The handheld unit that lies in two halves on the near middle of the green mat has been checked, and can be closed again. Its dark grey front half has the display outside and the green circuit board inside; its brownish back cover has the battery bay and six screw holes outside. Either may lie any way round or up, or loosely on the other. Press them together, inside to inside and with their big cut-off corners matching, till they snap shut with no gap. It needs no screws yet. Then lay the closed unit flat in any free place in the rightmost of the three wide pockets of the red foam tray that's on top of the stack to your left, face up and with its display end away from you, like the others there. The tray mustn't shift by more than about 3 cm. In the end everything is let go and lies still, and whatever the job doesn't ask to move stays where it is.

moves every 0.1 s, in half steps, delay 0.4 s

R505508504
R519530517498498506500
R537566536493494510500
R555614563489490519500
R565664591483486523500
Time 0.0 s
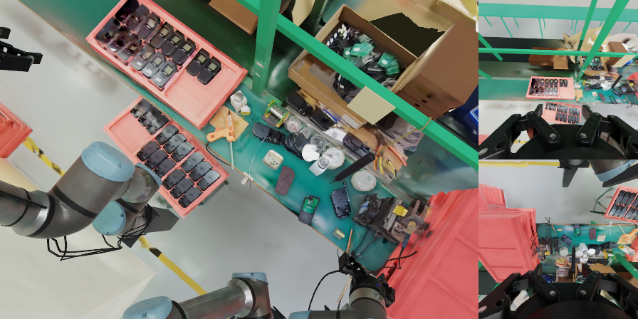C580 R583746223531588537421503561087 L388672340531587538580498439087

R560716622479484528500
R543684602482486523500
R524720621476484525500
R497752634473482523500
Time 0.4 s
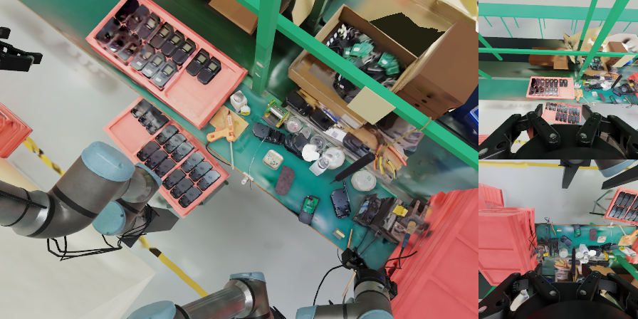C580 R587753226527589536420501560087 L388672340531587538580498439087

R490708609477486518500
R464744619472484519500
R463682584479488513500
R439716591475484513500
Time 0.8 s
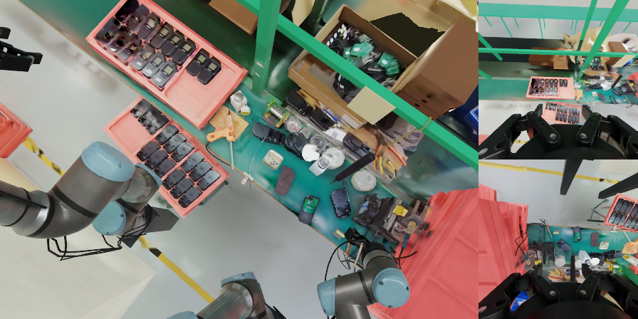C580 R593777240516594529416497554087 L388672340531587538580498439087

R413740591471482511500
R423696571476486509500
R404710565473484508500
R397700551473486506500
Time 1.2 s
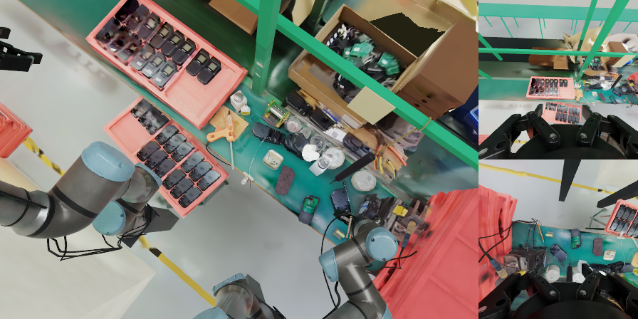C580 R591803253507598520413496549087 L388672340531587538580498439087

R397688541477486503500
R414652528481488503500
R438604517487492501500
R462562507491496500500
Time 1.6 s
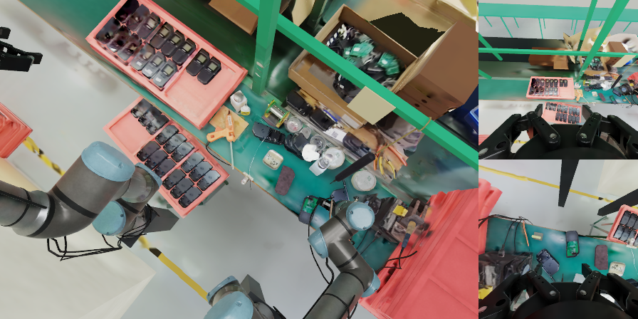C580 R582828263502600510410497544087 L388672340531587538580498439087

R479534504
R488516502
R494508499
R496504500
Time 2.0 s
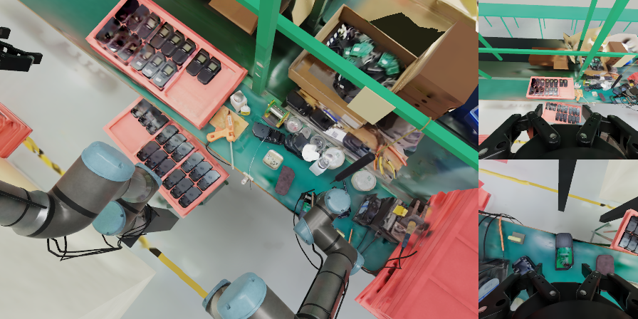C580 R572846267500600502408499540087 L388672340531587538580498439087

R498502499
hold
hold
hold
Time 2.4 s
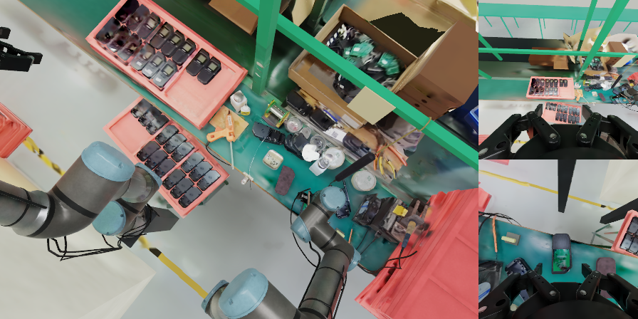C580 R569850267500600500408500539087 L388672340531587538580498439087

hold
R501524498
R496568494
R494590493
R494580493
R496556494
R497532497
R499516497
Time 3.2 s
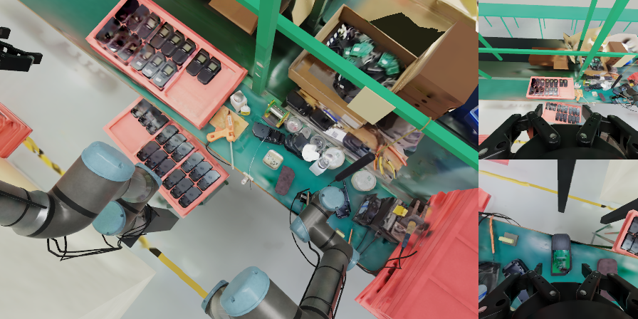C580 R569853267500600500408500539087 L388672340531587538580498439087

R500508500
hold
hold
hold
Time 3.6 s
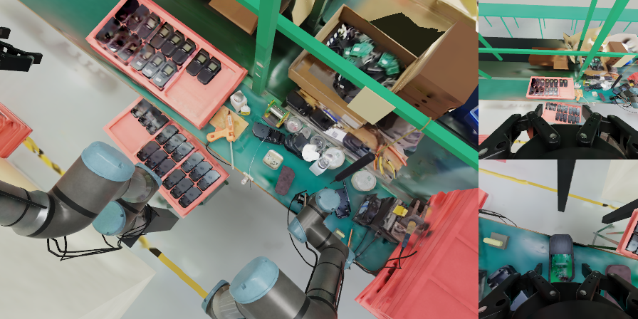C580 R568861266500600500408500539087 L388672340531587538580498439087

hold
hold
R500498500502500501460
R500498500500500500460
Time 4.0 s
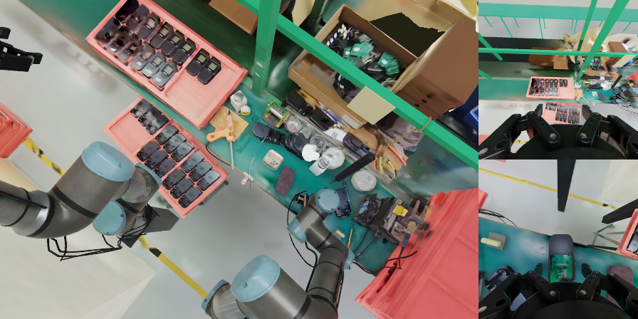C580 R568862266500600500408500539087 L388672340531587538580498439087

R500498500500500500460
hold
R500498500500500500460
R500498500500500500460
R500498500500500500460
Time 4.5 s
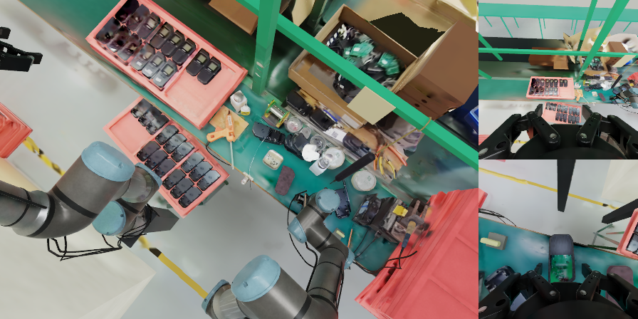C580 R568862266500600500408500539081 L388672340531587538580498439087

R500500500500500500460
R500500500500500500460
hold
hold
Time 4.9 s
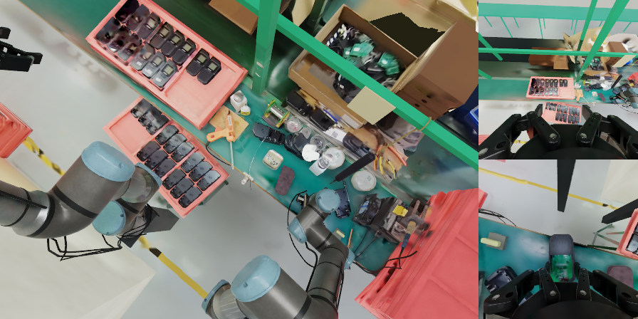C580 R568862266500600500408500539056 L388672340531587538580498439087

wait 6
R502480501
R502442501
R500420500
R500428500
R500448500
R500470500
R500484500
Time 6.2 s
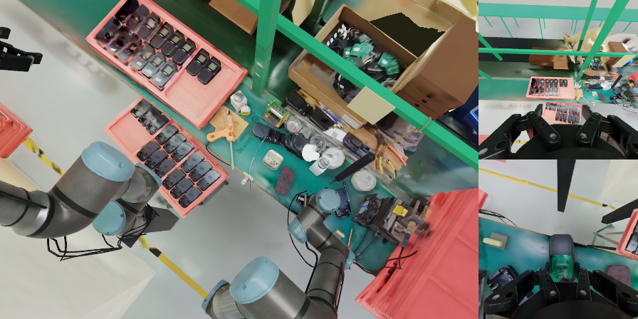C580 R568859266500600500408500539056 L388672340531587538580498439087

R500492500
R500496500
hold
hold
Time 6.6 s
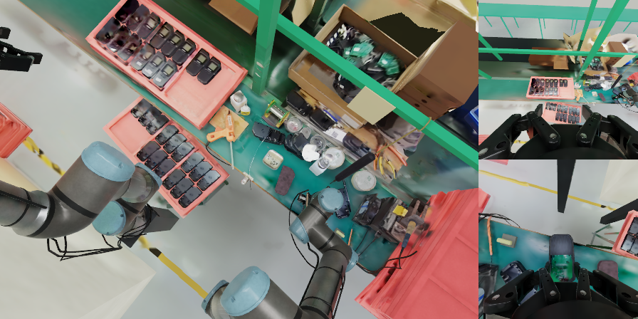C580 R568853266500600500408500539056 L388672340531587538580498439087

hold
hold
R494500504502502501490
R479498519506506507490
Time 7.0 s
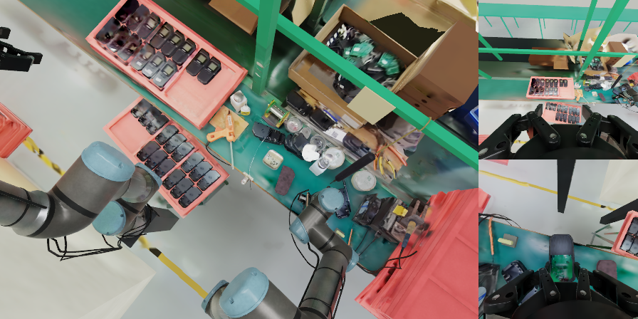C580 R568852266500600500408500539056 L388672340531587538580498439087

R456496542511514516490
R424490570517524525490
R392480597523534538490
R362468621526542551490
R334452637525550563490
R311434649525556574490
R293412655520560585490
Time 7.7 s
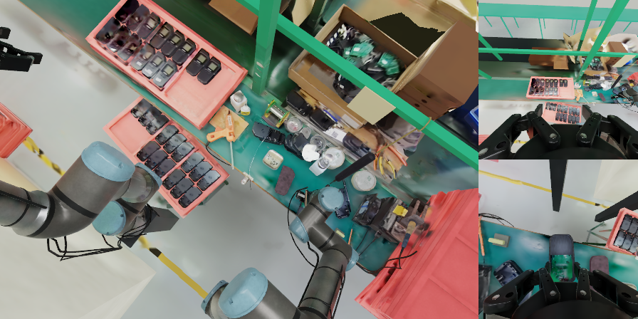C580 R564851271495600504410493544056 L388672340531587538580498439087

R337426619512546568490
R332410617507546575490
R329392613502546581490
R316370617496546590490
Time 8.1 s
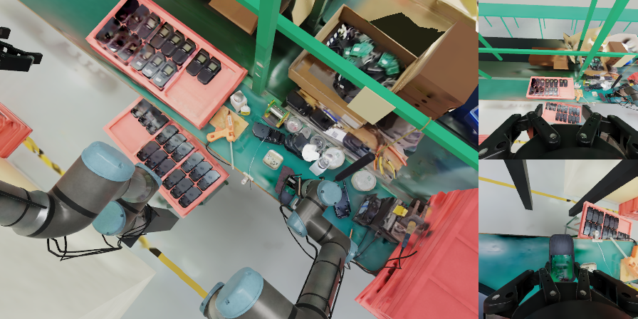C580 R546846286474595518425468558056 L388672340531587538580498439087

R311350614492546599490
R354378585491534577490
R364372576488530578490
R377372567484526576490
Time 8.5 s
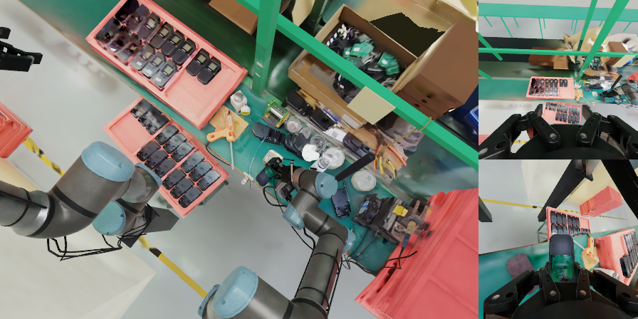C580 R525835301450581530452445569056 L388672340531587538580498439087

R382368562483524575490
R393372556480520572490
R411390544482516562490
R436416533486510548490
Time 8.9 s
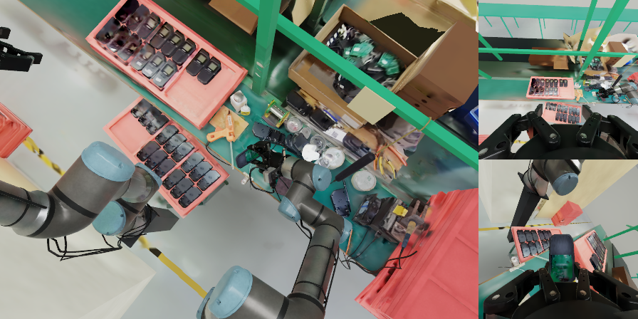C580 R507820312432563538482436575056 L388672340531587538580498439087

R459446519491506531490
R476470511494502519490
R487486505496502509490
R494496504
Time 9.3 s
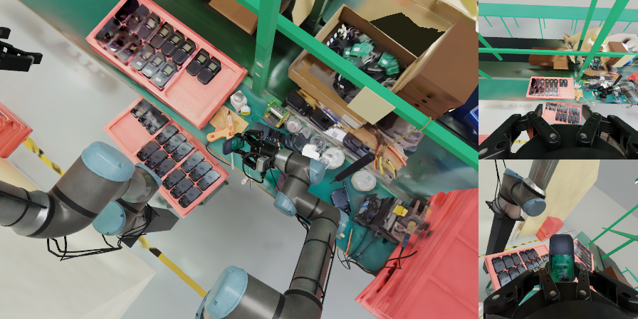C580 R492803320419541541511441580056 L388672340531587538580498439087

R497500501
hold
hold
hold
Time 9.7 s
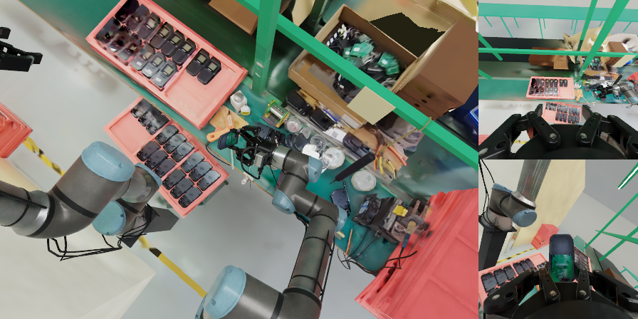C580 R489798322416534542518445582056 L388672340531587538580498439087

L504506502497500497500
L515526506490498489500
L533556510475496476500
L555592513461496464500
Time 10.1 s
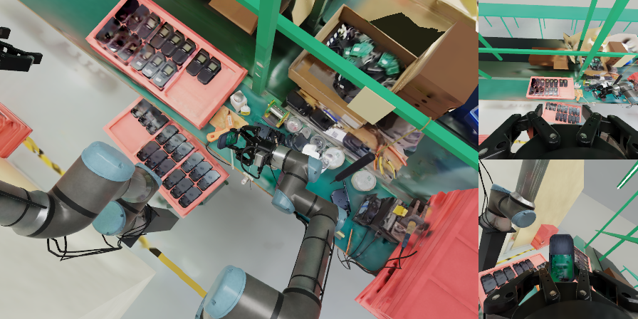C580 R489798322416534542519446582056 L388672340531587538580498439087

L582628512444494454500
L608660503428494449500
L628684490415492450500
L643696472406494455500
L648696455402494464500
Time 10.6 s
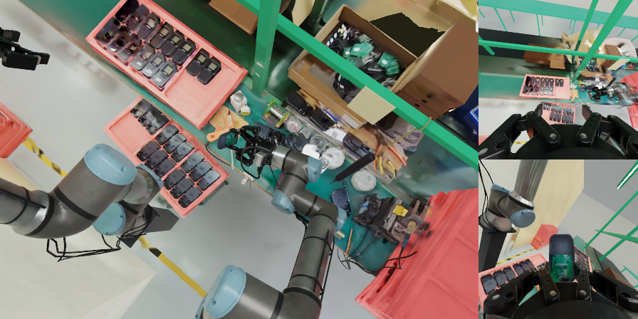C580 R488798322416534542519446582056 L391678341538587531580486441087

L641684441407498473500
L623658438418500482500
L594620445437500490500
L563580460459500495500
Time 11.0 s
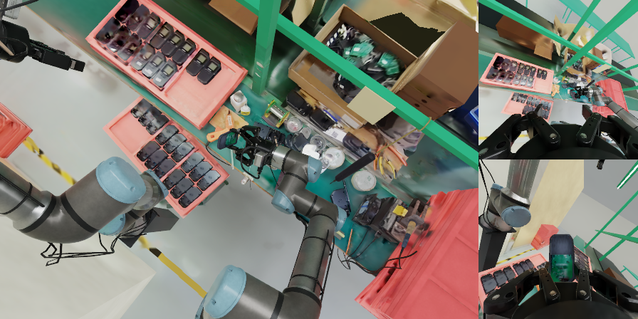C580 R488798322416534542519446582056 L405698341556582505574452454087

L537546475475500498500
L519524486487500499500
L509512493494500499500
L504506495
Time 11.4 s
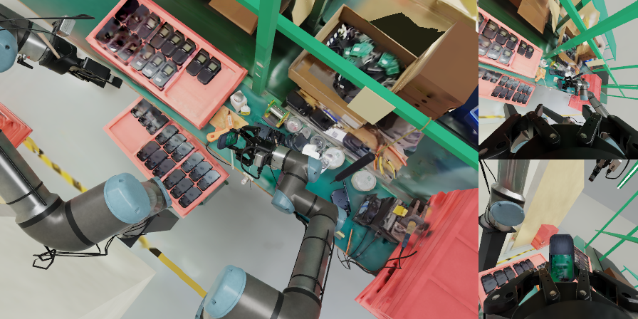C580 R488798322416534542519446582056 L420718335564574478569433474087

L501504498
hold
hold
L506512507495502496500
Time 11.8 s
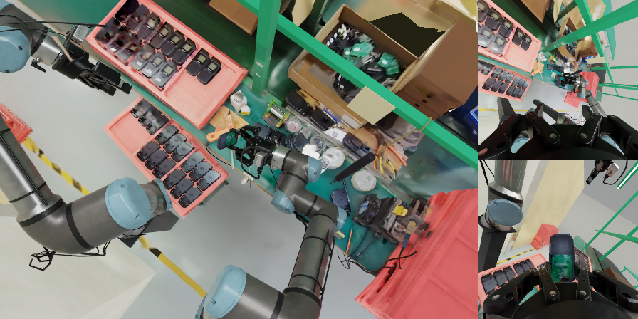C580 R488798322416534542519446582056 L423722333564571472569430480087

L524544521482504481500
L554594541461508464500
L592652555435510444500
L634706554409508428500
L616674539421506440500
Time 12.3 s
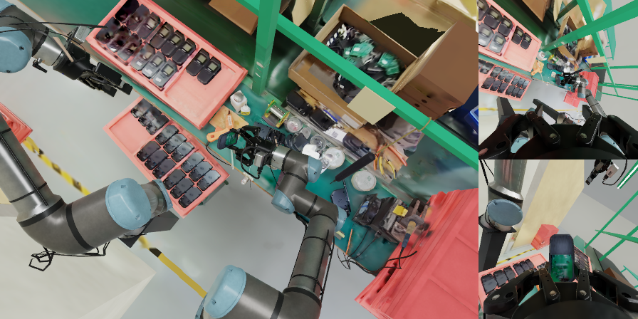C580 R488798322416534542519446582056 L423722332564571472569430480087

L645702522404502439500
L667722492390496442500
L637678485410496457500
L656696457395494461500
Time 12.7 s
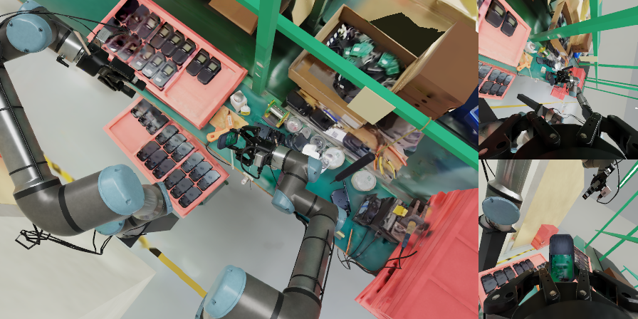C580 R488798322416534542519446582056 L433738338575548455552415496087

L660698428391492470500
L626656435413494480500
L626654415410492487500
L609634410419494495500
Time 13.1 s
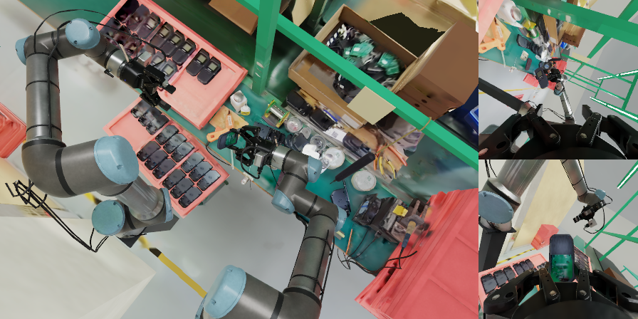C580 R488798322416534542519446582056 L450763339582508444530410532087

L588610418433494499500
L561576439452496501500
L536546461471498501500
L520524480485498500500
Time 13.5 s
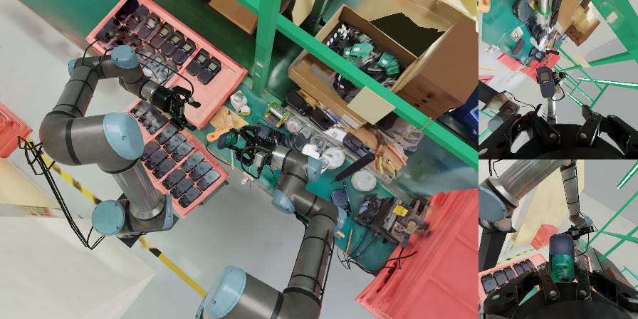C580 R488798322416534542519446582056 L467783331583478449521427565087

L509512493492498499500
L505506498
hold
hold
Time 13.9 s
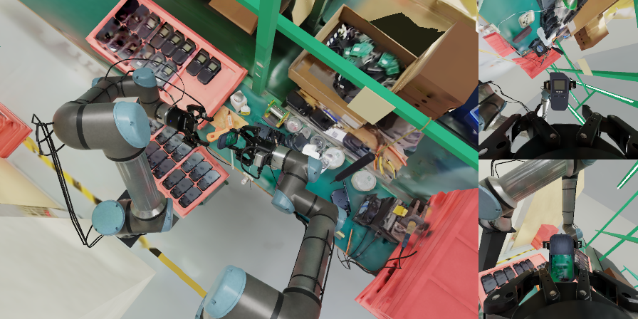C580 R488798322416534542519446582056 L475793324584467456519443580087

hold
hold
hold
hold
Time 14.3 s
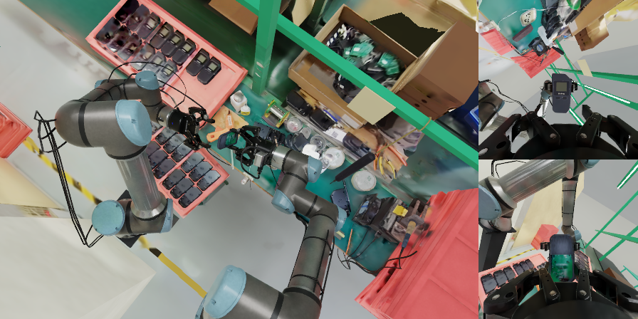C580 R488798322416534542519446582056 L476795322584465458519446582087

hold
L521492492
L566478474499502502500
L588472464
L578474466
L557482474
L533490484
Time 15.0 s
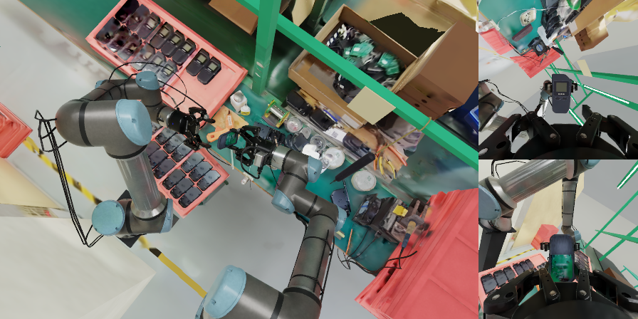C580 R488798322416534542519446582056 L476795322584465458518446582087

L517494492
L508496497
L503498497
hold
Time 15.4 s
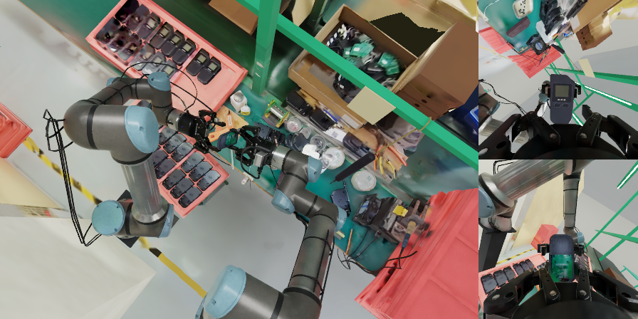C580 R488798322416534542519446582056 L486792319584465458519447582087

hold
hold
hold
L497500501500500500460
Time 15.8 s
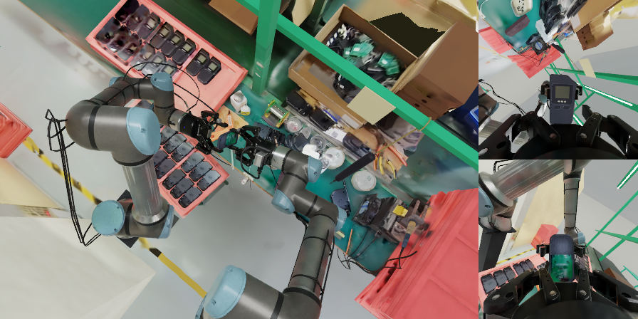C580 R488798322416534542519446582056 L487791318584465458519447582087

L497500501500500500460
L497500501500500500460
hold
L500500500500500500460
L500500500500500500460
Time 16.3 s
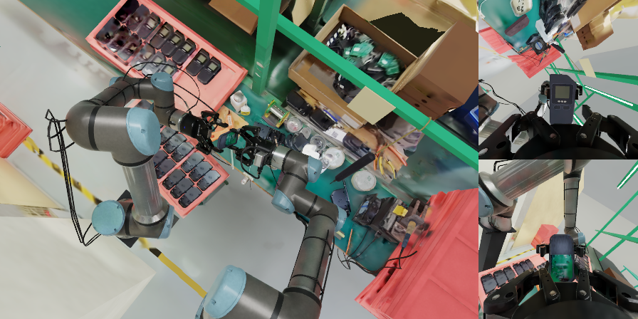C580 R488798322416534542519446582056 L488791318584465458519446582087

L502500501500500500460
L502500501500500500460
L502500501500500500460
hold
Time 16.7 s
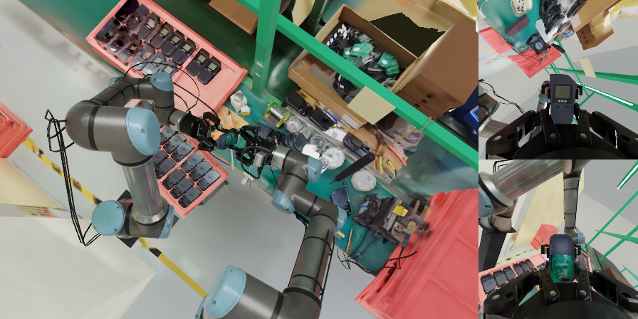C580 R488798322416534542519446582056 L487791318584465458519446582053

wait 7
R498500499500500500532
R498500499500500500532
R498500499500500500532
R498500499500500500532
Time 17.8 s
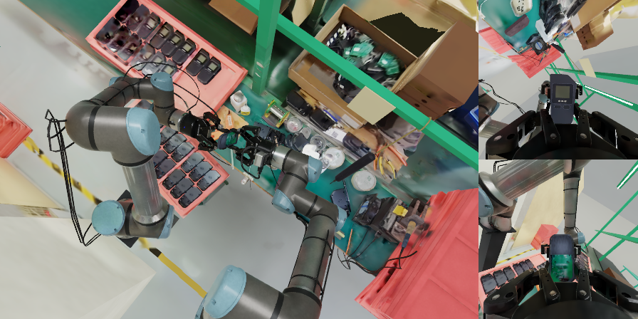C580 R489798322416534542519446582056 L487791318584465458519446582053

R498500499500500500528
R497498501500500500512
R499498502
hold
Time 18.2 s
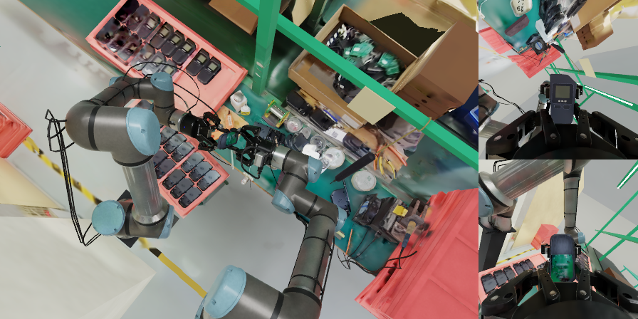C580 R489798322416534542519446582059 L487791318584465458519446582053

hold
hold
hold
hold
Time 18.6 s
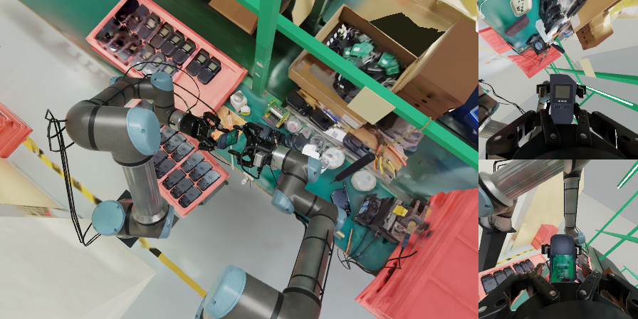C580 R488798322416534542519446582087 L487791318584465458519446582053

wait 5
R515500496
R555494489498506495500
R617484472495516487500
R687470446490526478500
R747460409484536471500
R709466416486530477500
R732462376481536474500
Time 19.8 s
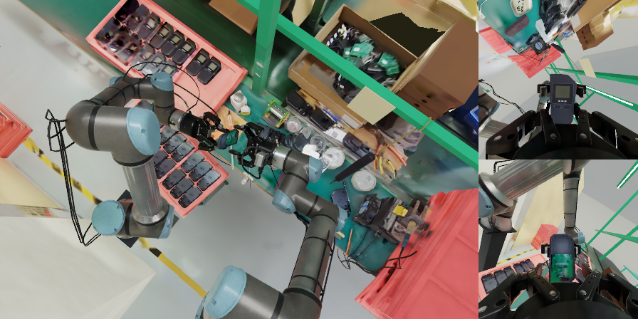C580 R489798322416534542519446582087 L487791318584465458519446582053

R743458333474538474500
R694466355479532478500
R702460311475536478500
R640472353480526485500
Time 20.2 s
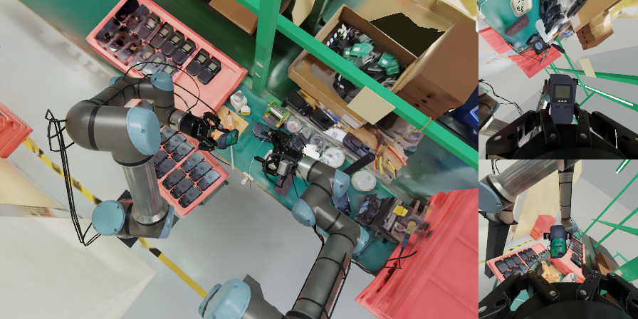C580 R515794314426545550524448582087 L487791318584465458519446582053

R643466311475530483500
R632464276470532485500
R602470311475526487500
R585468288472526490500
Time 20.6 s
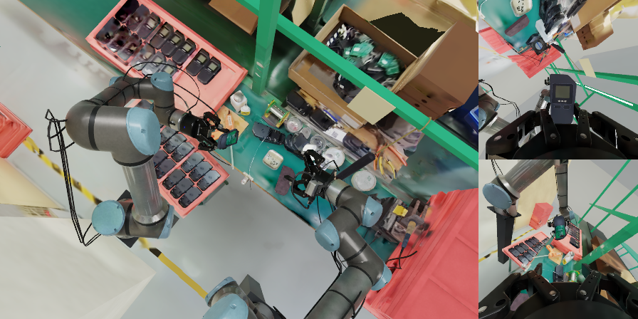C580 R541789296438556555531453583087 L487791318584465458519446582053

R561470284473526493500
R540472286472524494500
R523474307476522496500
R508480351481516498500
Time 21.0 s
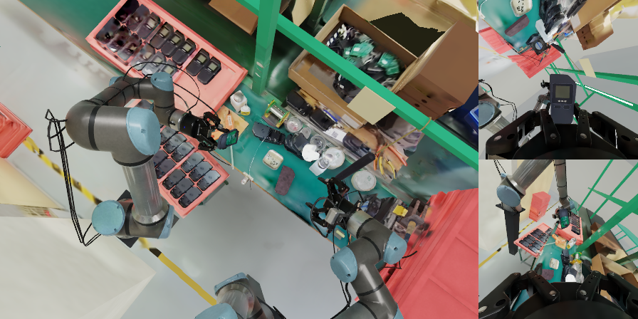C580 R557785273449566556538459583087 L487791318584465458519446582053

R501488402487510499500
R497494442494506499500
R497498471
R498500484
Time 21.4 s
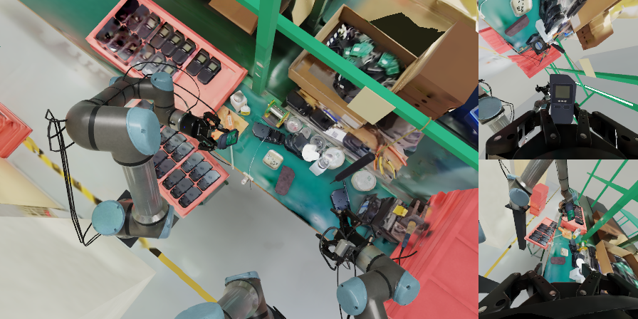C580 R563781249457573553546467583087 L487791318584465458519446582053

R499500493
R500502496
hold
hold
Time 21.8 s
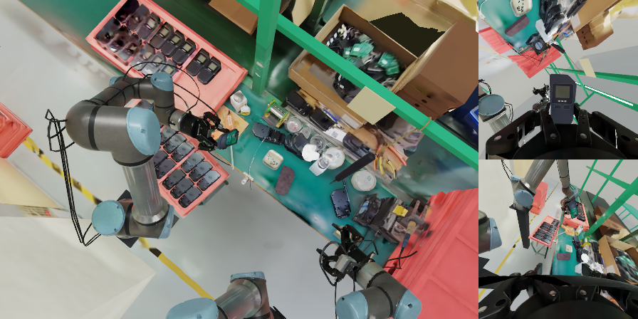C580 R563780240459575551548470582087 L487791318584465458519446582053

hold
hold
hold
hold
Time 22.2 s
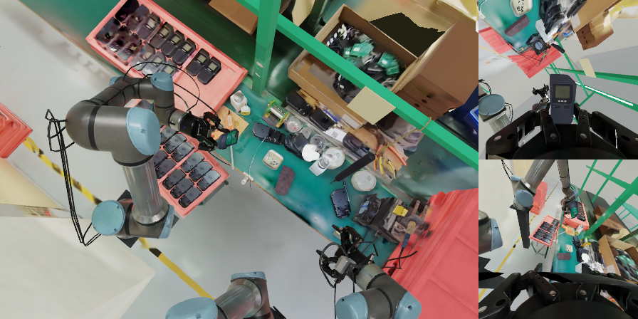C580 R563780239459575551548470582087 L487791318584465458519446582053

L501500494502504501490
L507500475509514500490
L511502448518534499490
L516508418529556499490
L518520392540578502490
L517534376553596508490
L515552374568610514490
L514570386582616522490
L520582413594616530490
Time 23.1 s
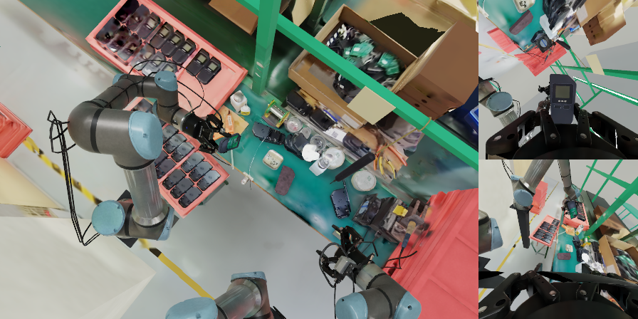C580 R563780239459575551548470582087 L488791314580467450526443578053

L530586445605608535490
L546580480611594535490
L562566507611578531490
L573546527605560524490
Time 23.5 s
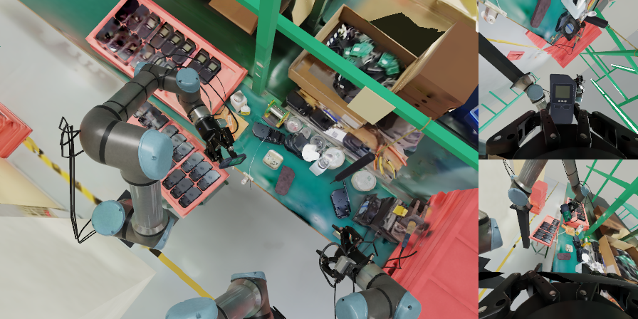C580 R563780239459575551548470582087 L491796297548489413557429540053

L576528535591544516490
L566514533570530511490
L549504523546518505490
L530500515527510503490
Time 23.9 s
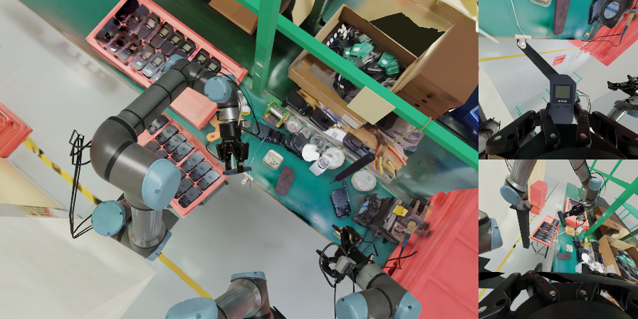C580 R563780239459575551548470582087 L495806292506534406572433481053

L517500507515504500490
L509500504507502499490
L506500502
hold
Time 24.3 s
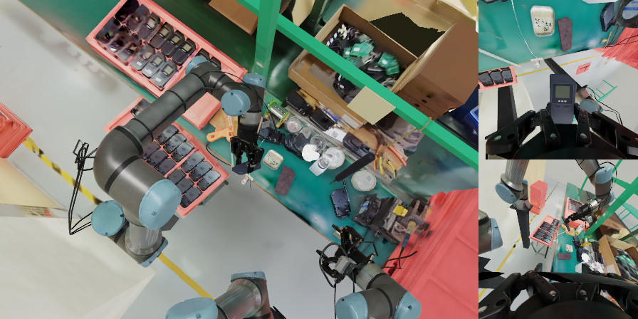C580 R563780239459575551548470582087 L502809295491560420570447453053

hold
L502504501502500501490
L507518499507500505490
L514540493515500511490
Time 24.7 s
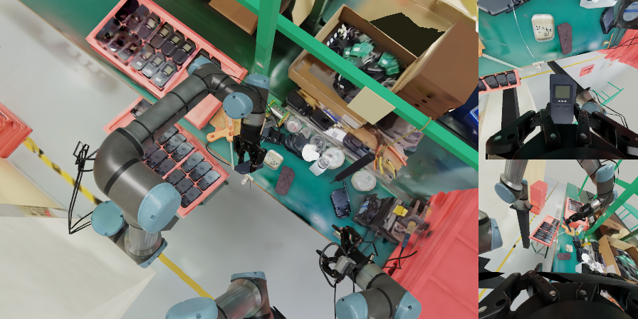C580 R563780239459575551548470582087 L504809296490564424570450448053

L524564489526500516490
L536592483537498520490
L547612477546494524490
L559628473555490524490
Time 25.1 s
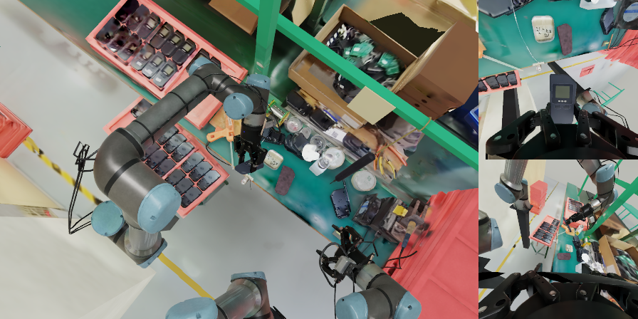C580 R563780239459575551548470582087 L504809297490565425570451448053

L571636467562486523490
L581638463568480519490
L590634458573476512490
L595626452574470506490
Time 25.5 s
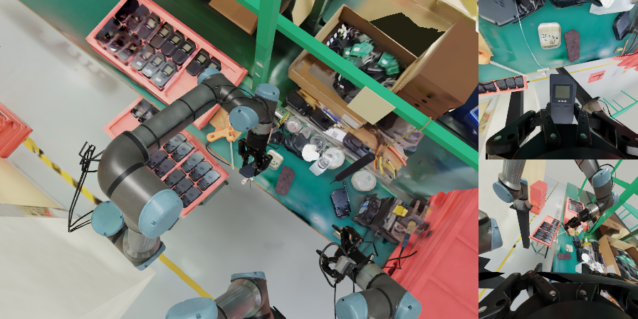C580 R563780239459575551548470582087 L509819295485574435573464442053

L597614446571466498490
L595598441567464492490
L590582439559462484490
L581566439552464481490
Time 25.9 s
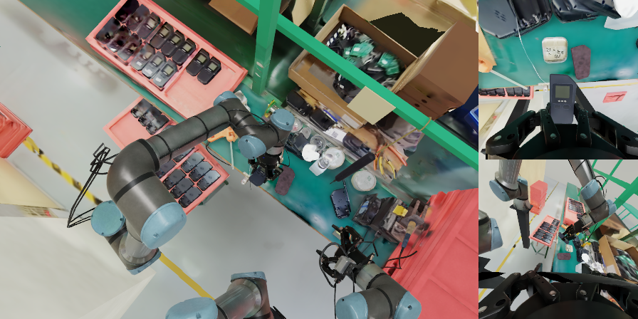C580 R563780239459575551548470582087 L518835291482588457579487440053

L568552444544466480490
L554538451534472482490
L538528462523480486490
L522518475515486491490
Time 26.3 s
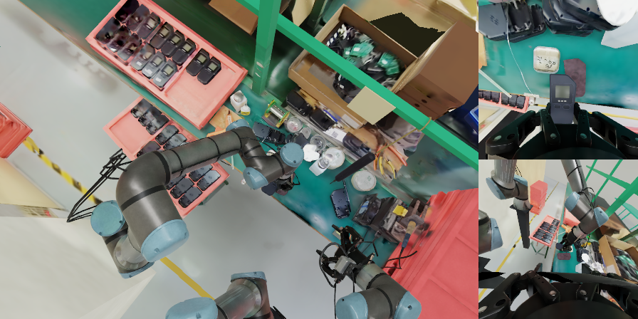C580 R563780239459575551548470582087 L529846286487597479586500449053

L511514485507492494490
L503510493
L500508496
L497506497
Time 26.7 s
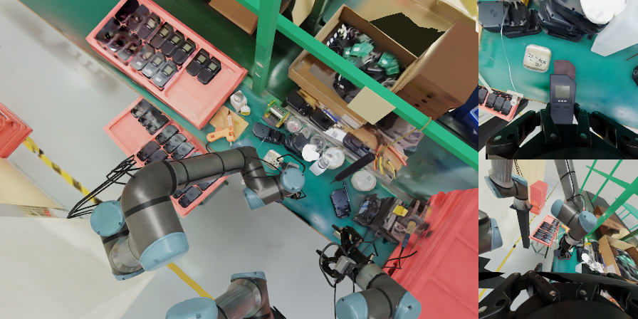C580 R563780239459575551548470582087 L538851279498600497592500462053

L496506498
L496506498
L496504498
L498504499
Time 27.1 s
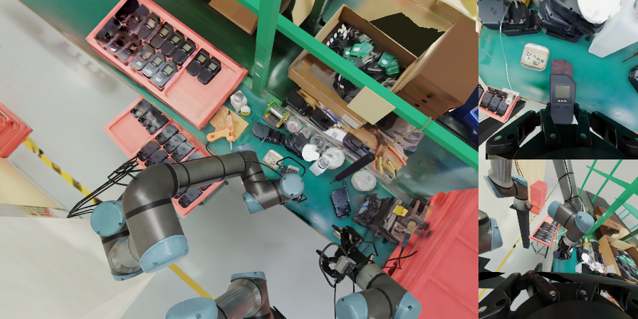C580 R563780239459575551548470582087 L539852278500600499593499464053

hold
hold
hold
hold
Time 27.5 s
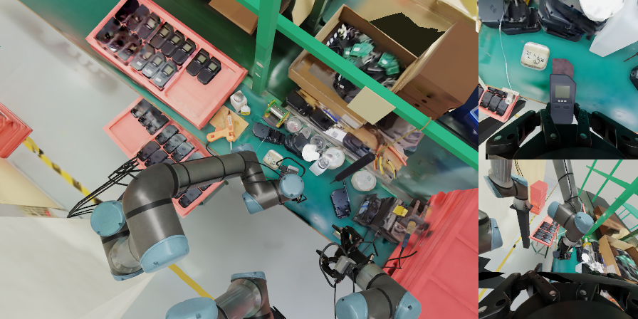C580 R563780239459575551548470582087 L539853277500600499593499464053

hold
L510504522
L526518561
L534526582
L531522574
L523516553
L512510532
L506504516
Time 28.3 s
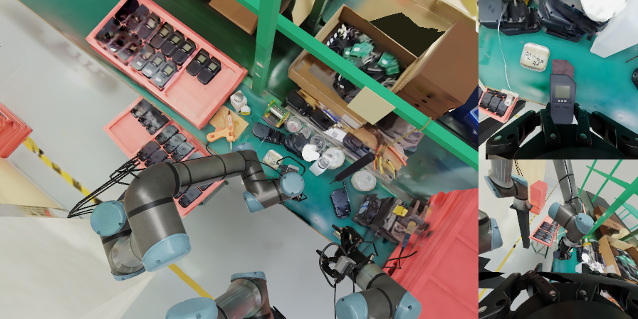C580 R563780239459575551548470582087 L539854280500600499593500464052

L503502508
L503500503
hold
hold
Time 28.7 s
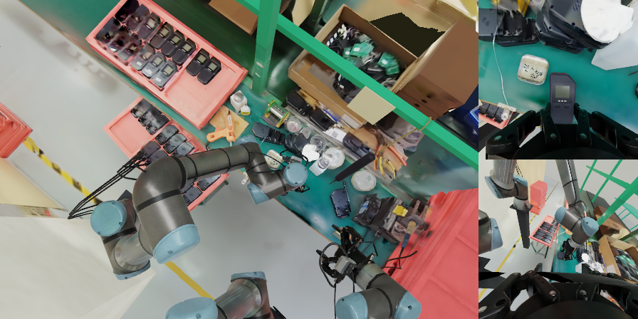C580 R563780239459575551548470582087 L542856287500600499593500464052

hold
hold
L499502497
L499504497
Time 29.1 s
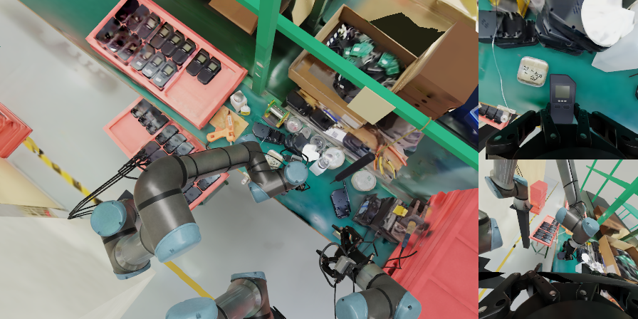C580 R563780239459575551548470582087 L543856288500600499593500464052

L499508497
L498510499
L498512499
L498512499
L498512499
L498512499
L498512499
L498512499
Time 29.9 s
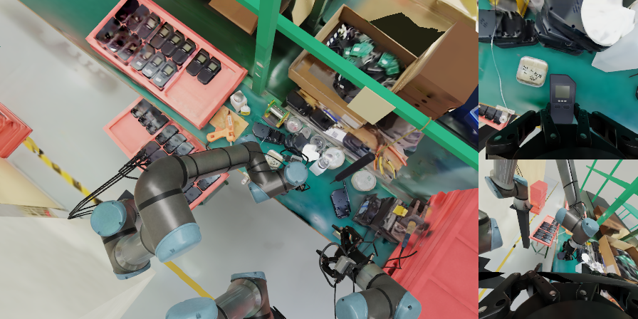C580 R563780239459575551548470582087 L543857288500600499593499464052

L498512499
L498512499
L498508499
L498506499
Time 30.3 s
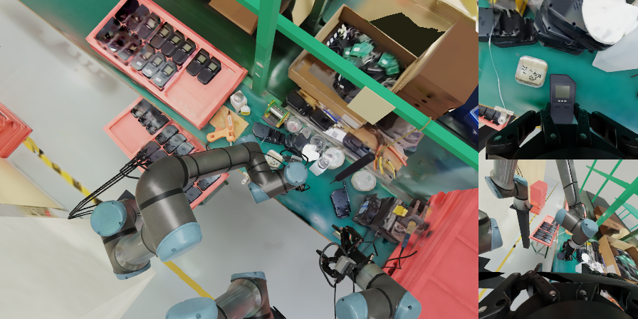C580 R563780239459575551548470582087 L543858288500600499593499464052

L498504499
L498504499
L498494499
L498484499
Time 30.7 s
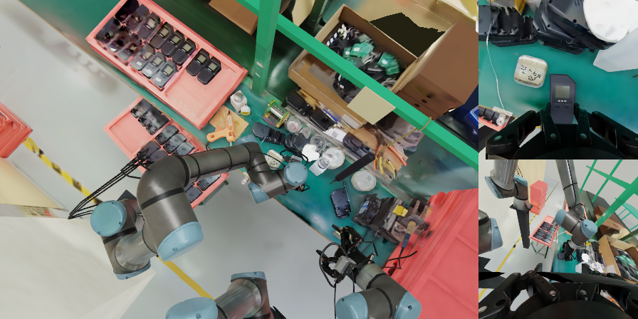C580 R563780239459575551548470582087 L543859288500600499593499464052

L496474494
L494462489
L496456485
L495452482
L495458482
L494458480
L492458479
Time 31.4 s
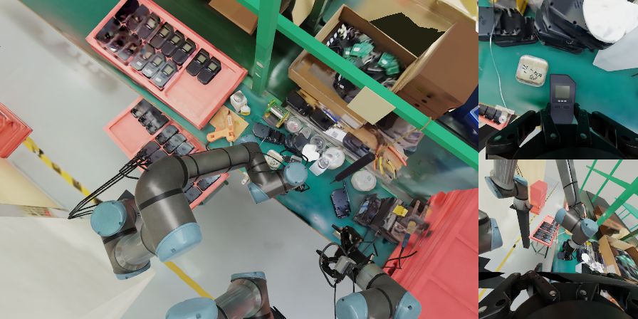C580 R563780239459575551548470582087 L543857287500600499593500464052

L491458476
L490462478
L494470484
L496480489
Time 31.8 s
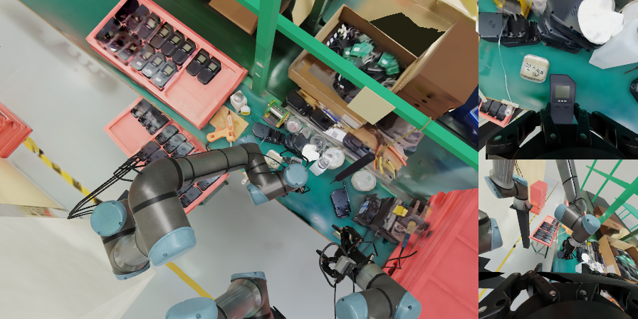C580 R563780239459575551548470582087 L542852285500600499593500464052

L499486493
L500492496
L499494497
L499496497
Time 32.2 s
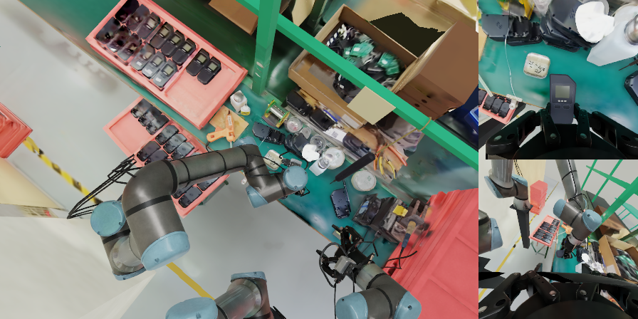C580 R563780239459575551548470582087 L541848283500600499593500464052

L500496500
hold
hold
hold
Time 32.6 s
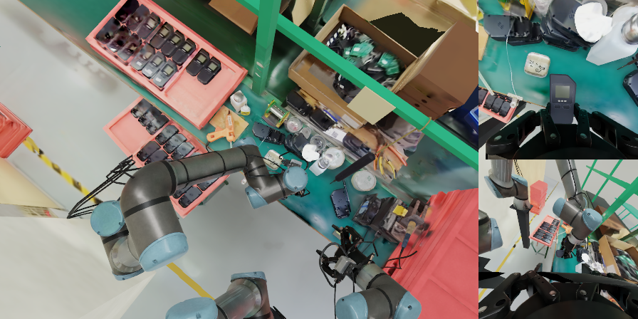C580 R563780239459575551548470582087 L541847282500600499593500464052

hold
L494496513
L476488546498502504490
L444474594496504505490
L407460645491506507490
L363446689485508509490
L381456658486506507490
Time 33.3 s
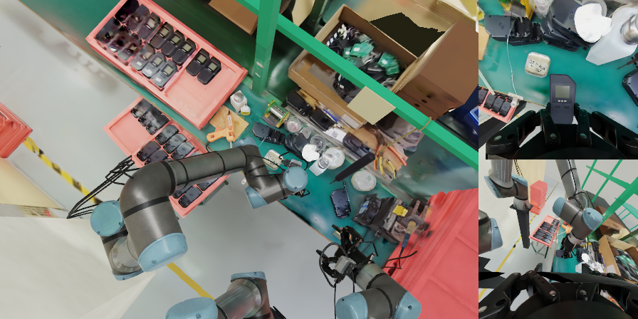C580 R563780239459575551548470582087 L540847282500600499593500464052

L351446673482506505490
L323440676480508502490
L352452641482506501490
L326444645481506498490
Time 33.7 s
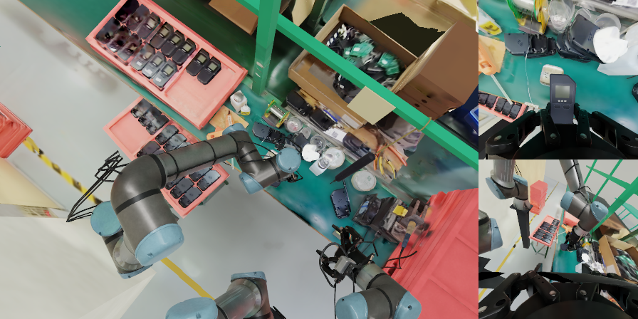C580 R563780239459575551548470582087 L531842297497600496593501462052

L310442638478506495490
L293438630477506492490
L333452598482506492490
L341456581483506493490
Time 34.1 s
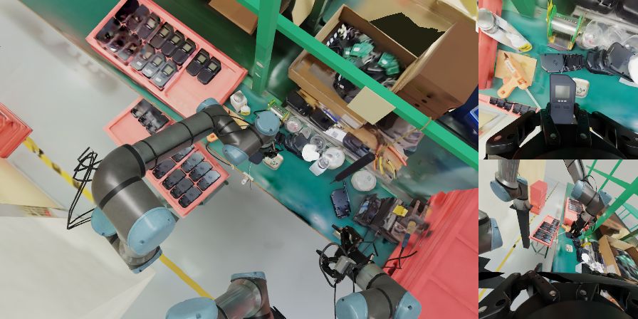C580 R563780239459575551548470582087 L513836318495599488591499460052

L363462560486504492490
L389470546490504493490
L422480529492502494490
L453488517495502496490
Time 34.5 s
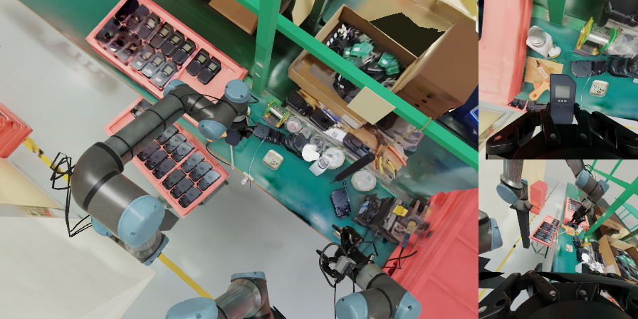C580 R563780239459575551548470582087 L491829333497598480590494457052

L474494509
L488498503
L493500501
hold
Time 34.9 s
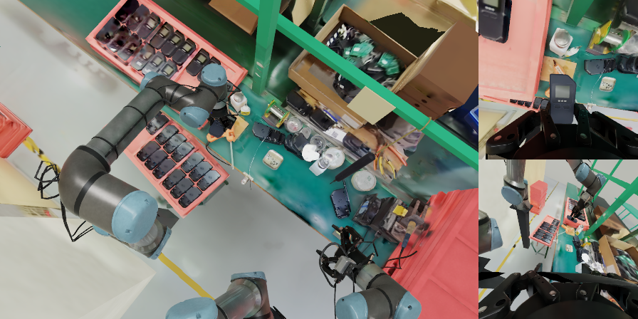C580 R563780239459575551548470582087 L477825339500597475589489456052

hold
L488502517503502499490
L463506560512508497490
L421510616524516495490
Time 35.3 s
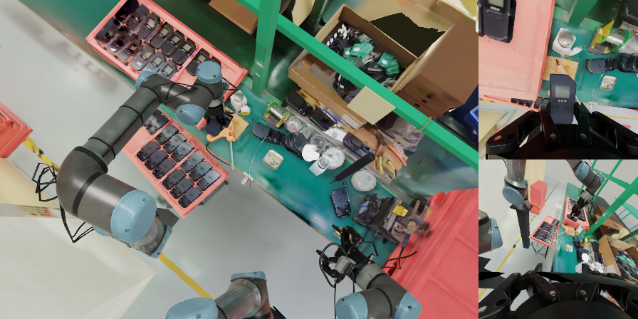C580 R563780239459575551548470582087 L475824340501597475589488456052

L377512669535524495490
L339512696541530496490
L364510657533524499490
L361508645532524503490
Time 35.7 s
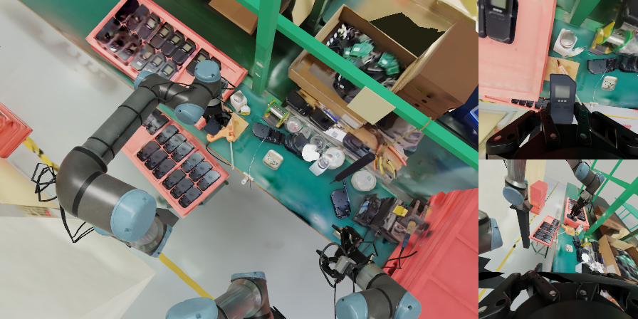C580 R563780239459575551548470582087 L473825342501597476588488455052

L387504610524518504490
L418502578518514503490
L448502549512508503490
L471502527506504502490
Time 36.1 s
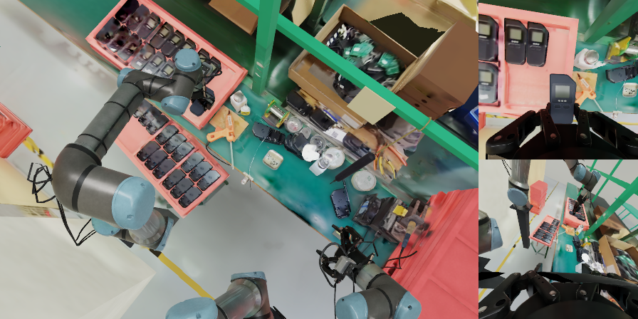C580 R563780239459575551548470582087 L458826362501600490583493445052

L486502513
L495502507
L498502504
hold
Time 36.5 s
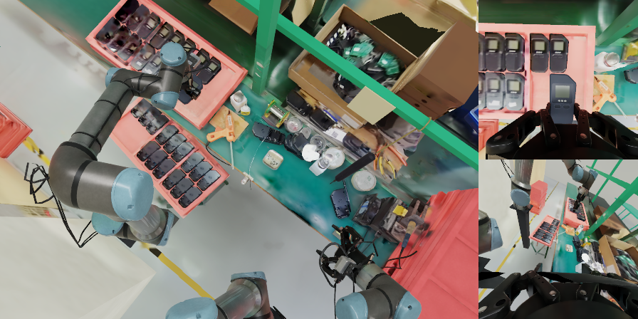C580 R563780239459575551548470582087 L447826373500600498579499439052

hold
hold
hold
hold
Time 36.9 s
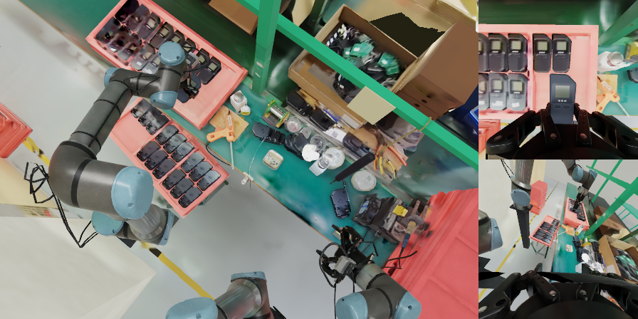C580 R563780239459575551548470582087 L446826374499600499579500439052

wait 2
L502528501
L503580503
L502608501
L501598498
L501570498
L499542497
L499522497
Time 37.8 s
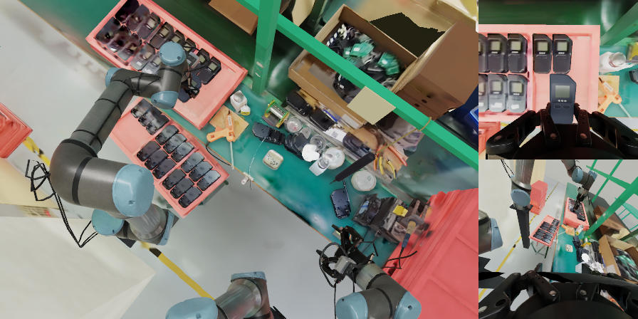C580 R563780239459575551548470582087 L446829375499600499579500439052

L499512497
L499506497
L499504497
hold
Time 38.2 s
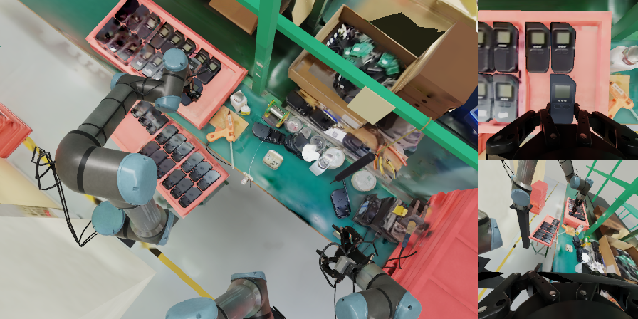C580 R563780239459575551548470582087 L446839375499600499579500439052

hold
hold
hold
hold
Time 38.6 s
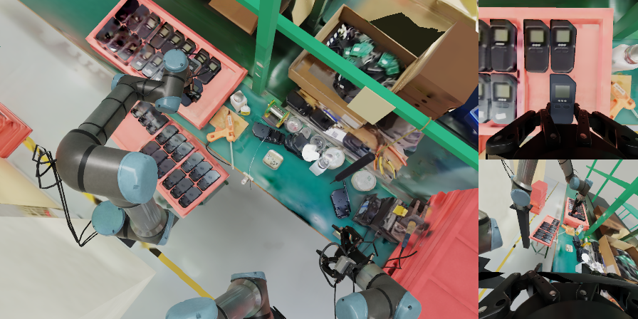C580 R563780239459575551548470582087 L446840375499600499579500439052

L500500500
L500502500
L500504500
L500504500
L500504500
L500504500
L500504500500500500527
L500502500500500500527
L500502500500500500527
L500500500500500500527
L500500500500500500527
L500500500500500500512
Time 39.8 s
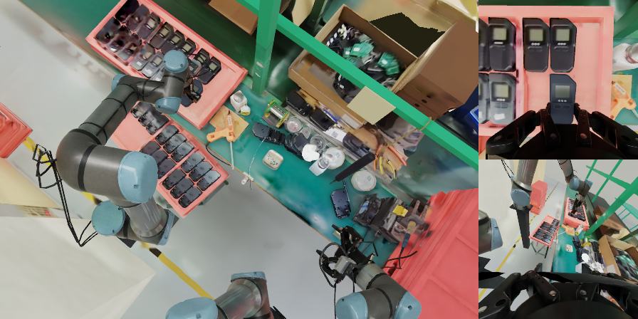C580 R563780239459575551548470582087 L446841374499600499579500439053

hold
hold
hold
hold
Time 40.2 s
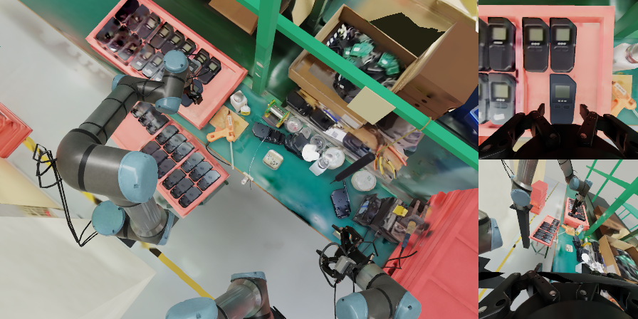C580 R563780239459575551548470582087 L446841374499600499579500439079

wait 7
L501476503
L500420504
L501366503
L499348502
L500376500
L499416497
L501452498
L500474500
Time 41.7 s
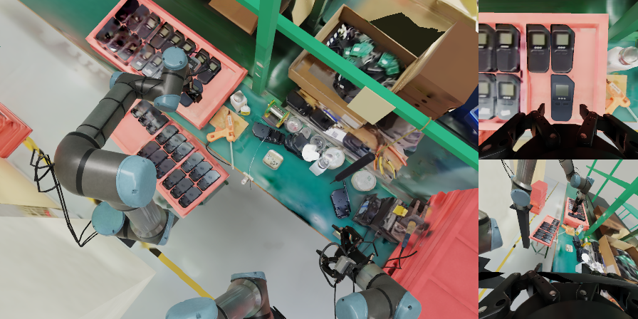C580 R563780239459575551548470582087 L446836375499600499579500439079

L500486500
L499492502
L499494502
hold
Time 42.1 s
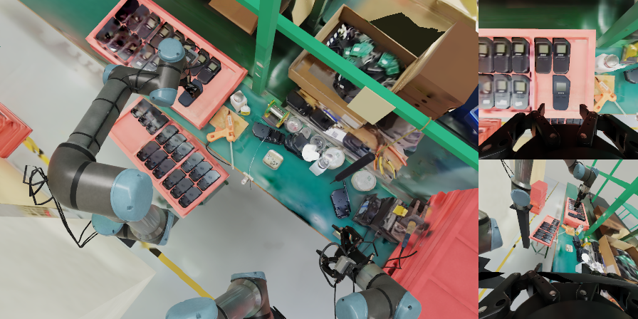C580 R563780239459575551548470582087 L446823374499600499579500439079

hold
hold
hold
hold
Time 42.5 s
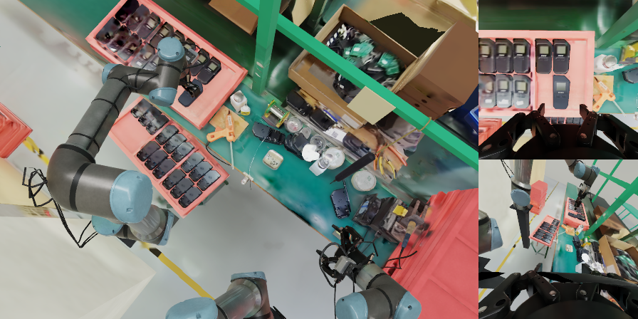C580 R563780239459575551548470582087 L446821374499600499579500439079

hold
hold
hold
hold
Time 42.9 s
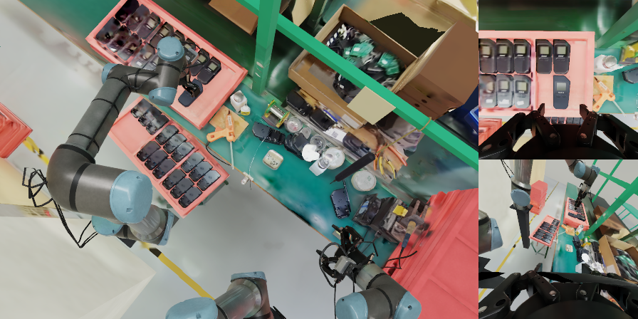C580 R563780239459575551548470582087 L446820375499600499579500439079

hold
hold
hold
hold
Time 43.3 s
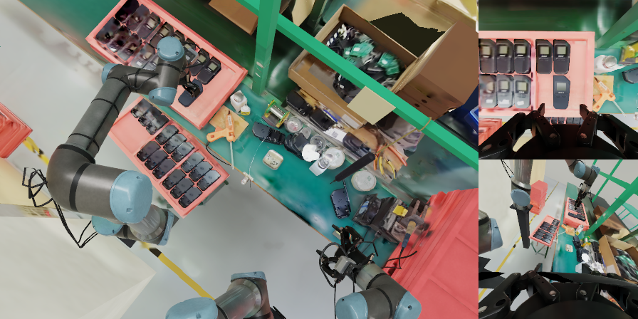C580 R563780239459575551548470582087 L446820375499600499579500439079

hold
hold
hold
hold
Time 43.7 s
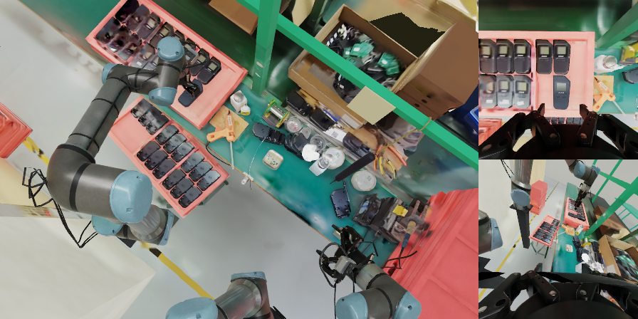C580 R563780239459575551548470582087 L446821375499600499579500439079

done
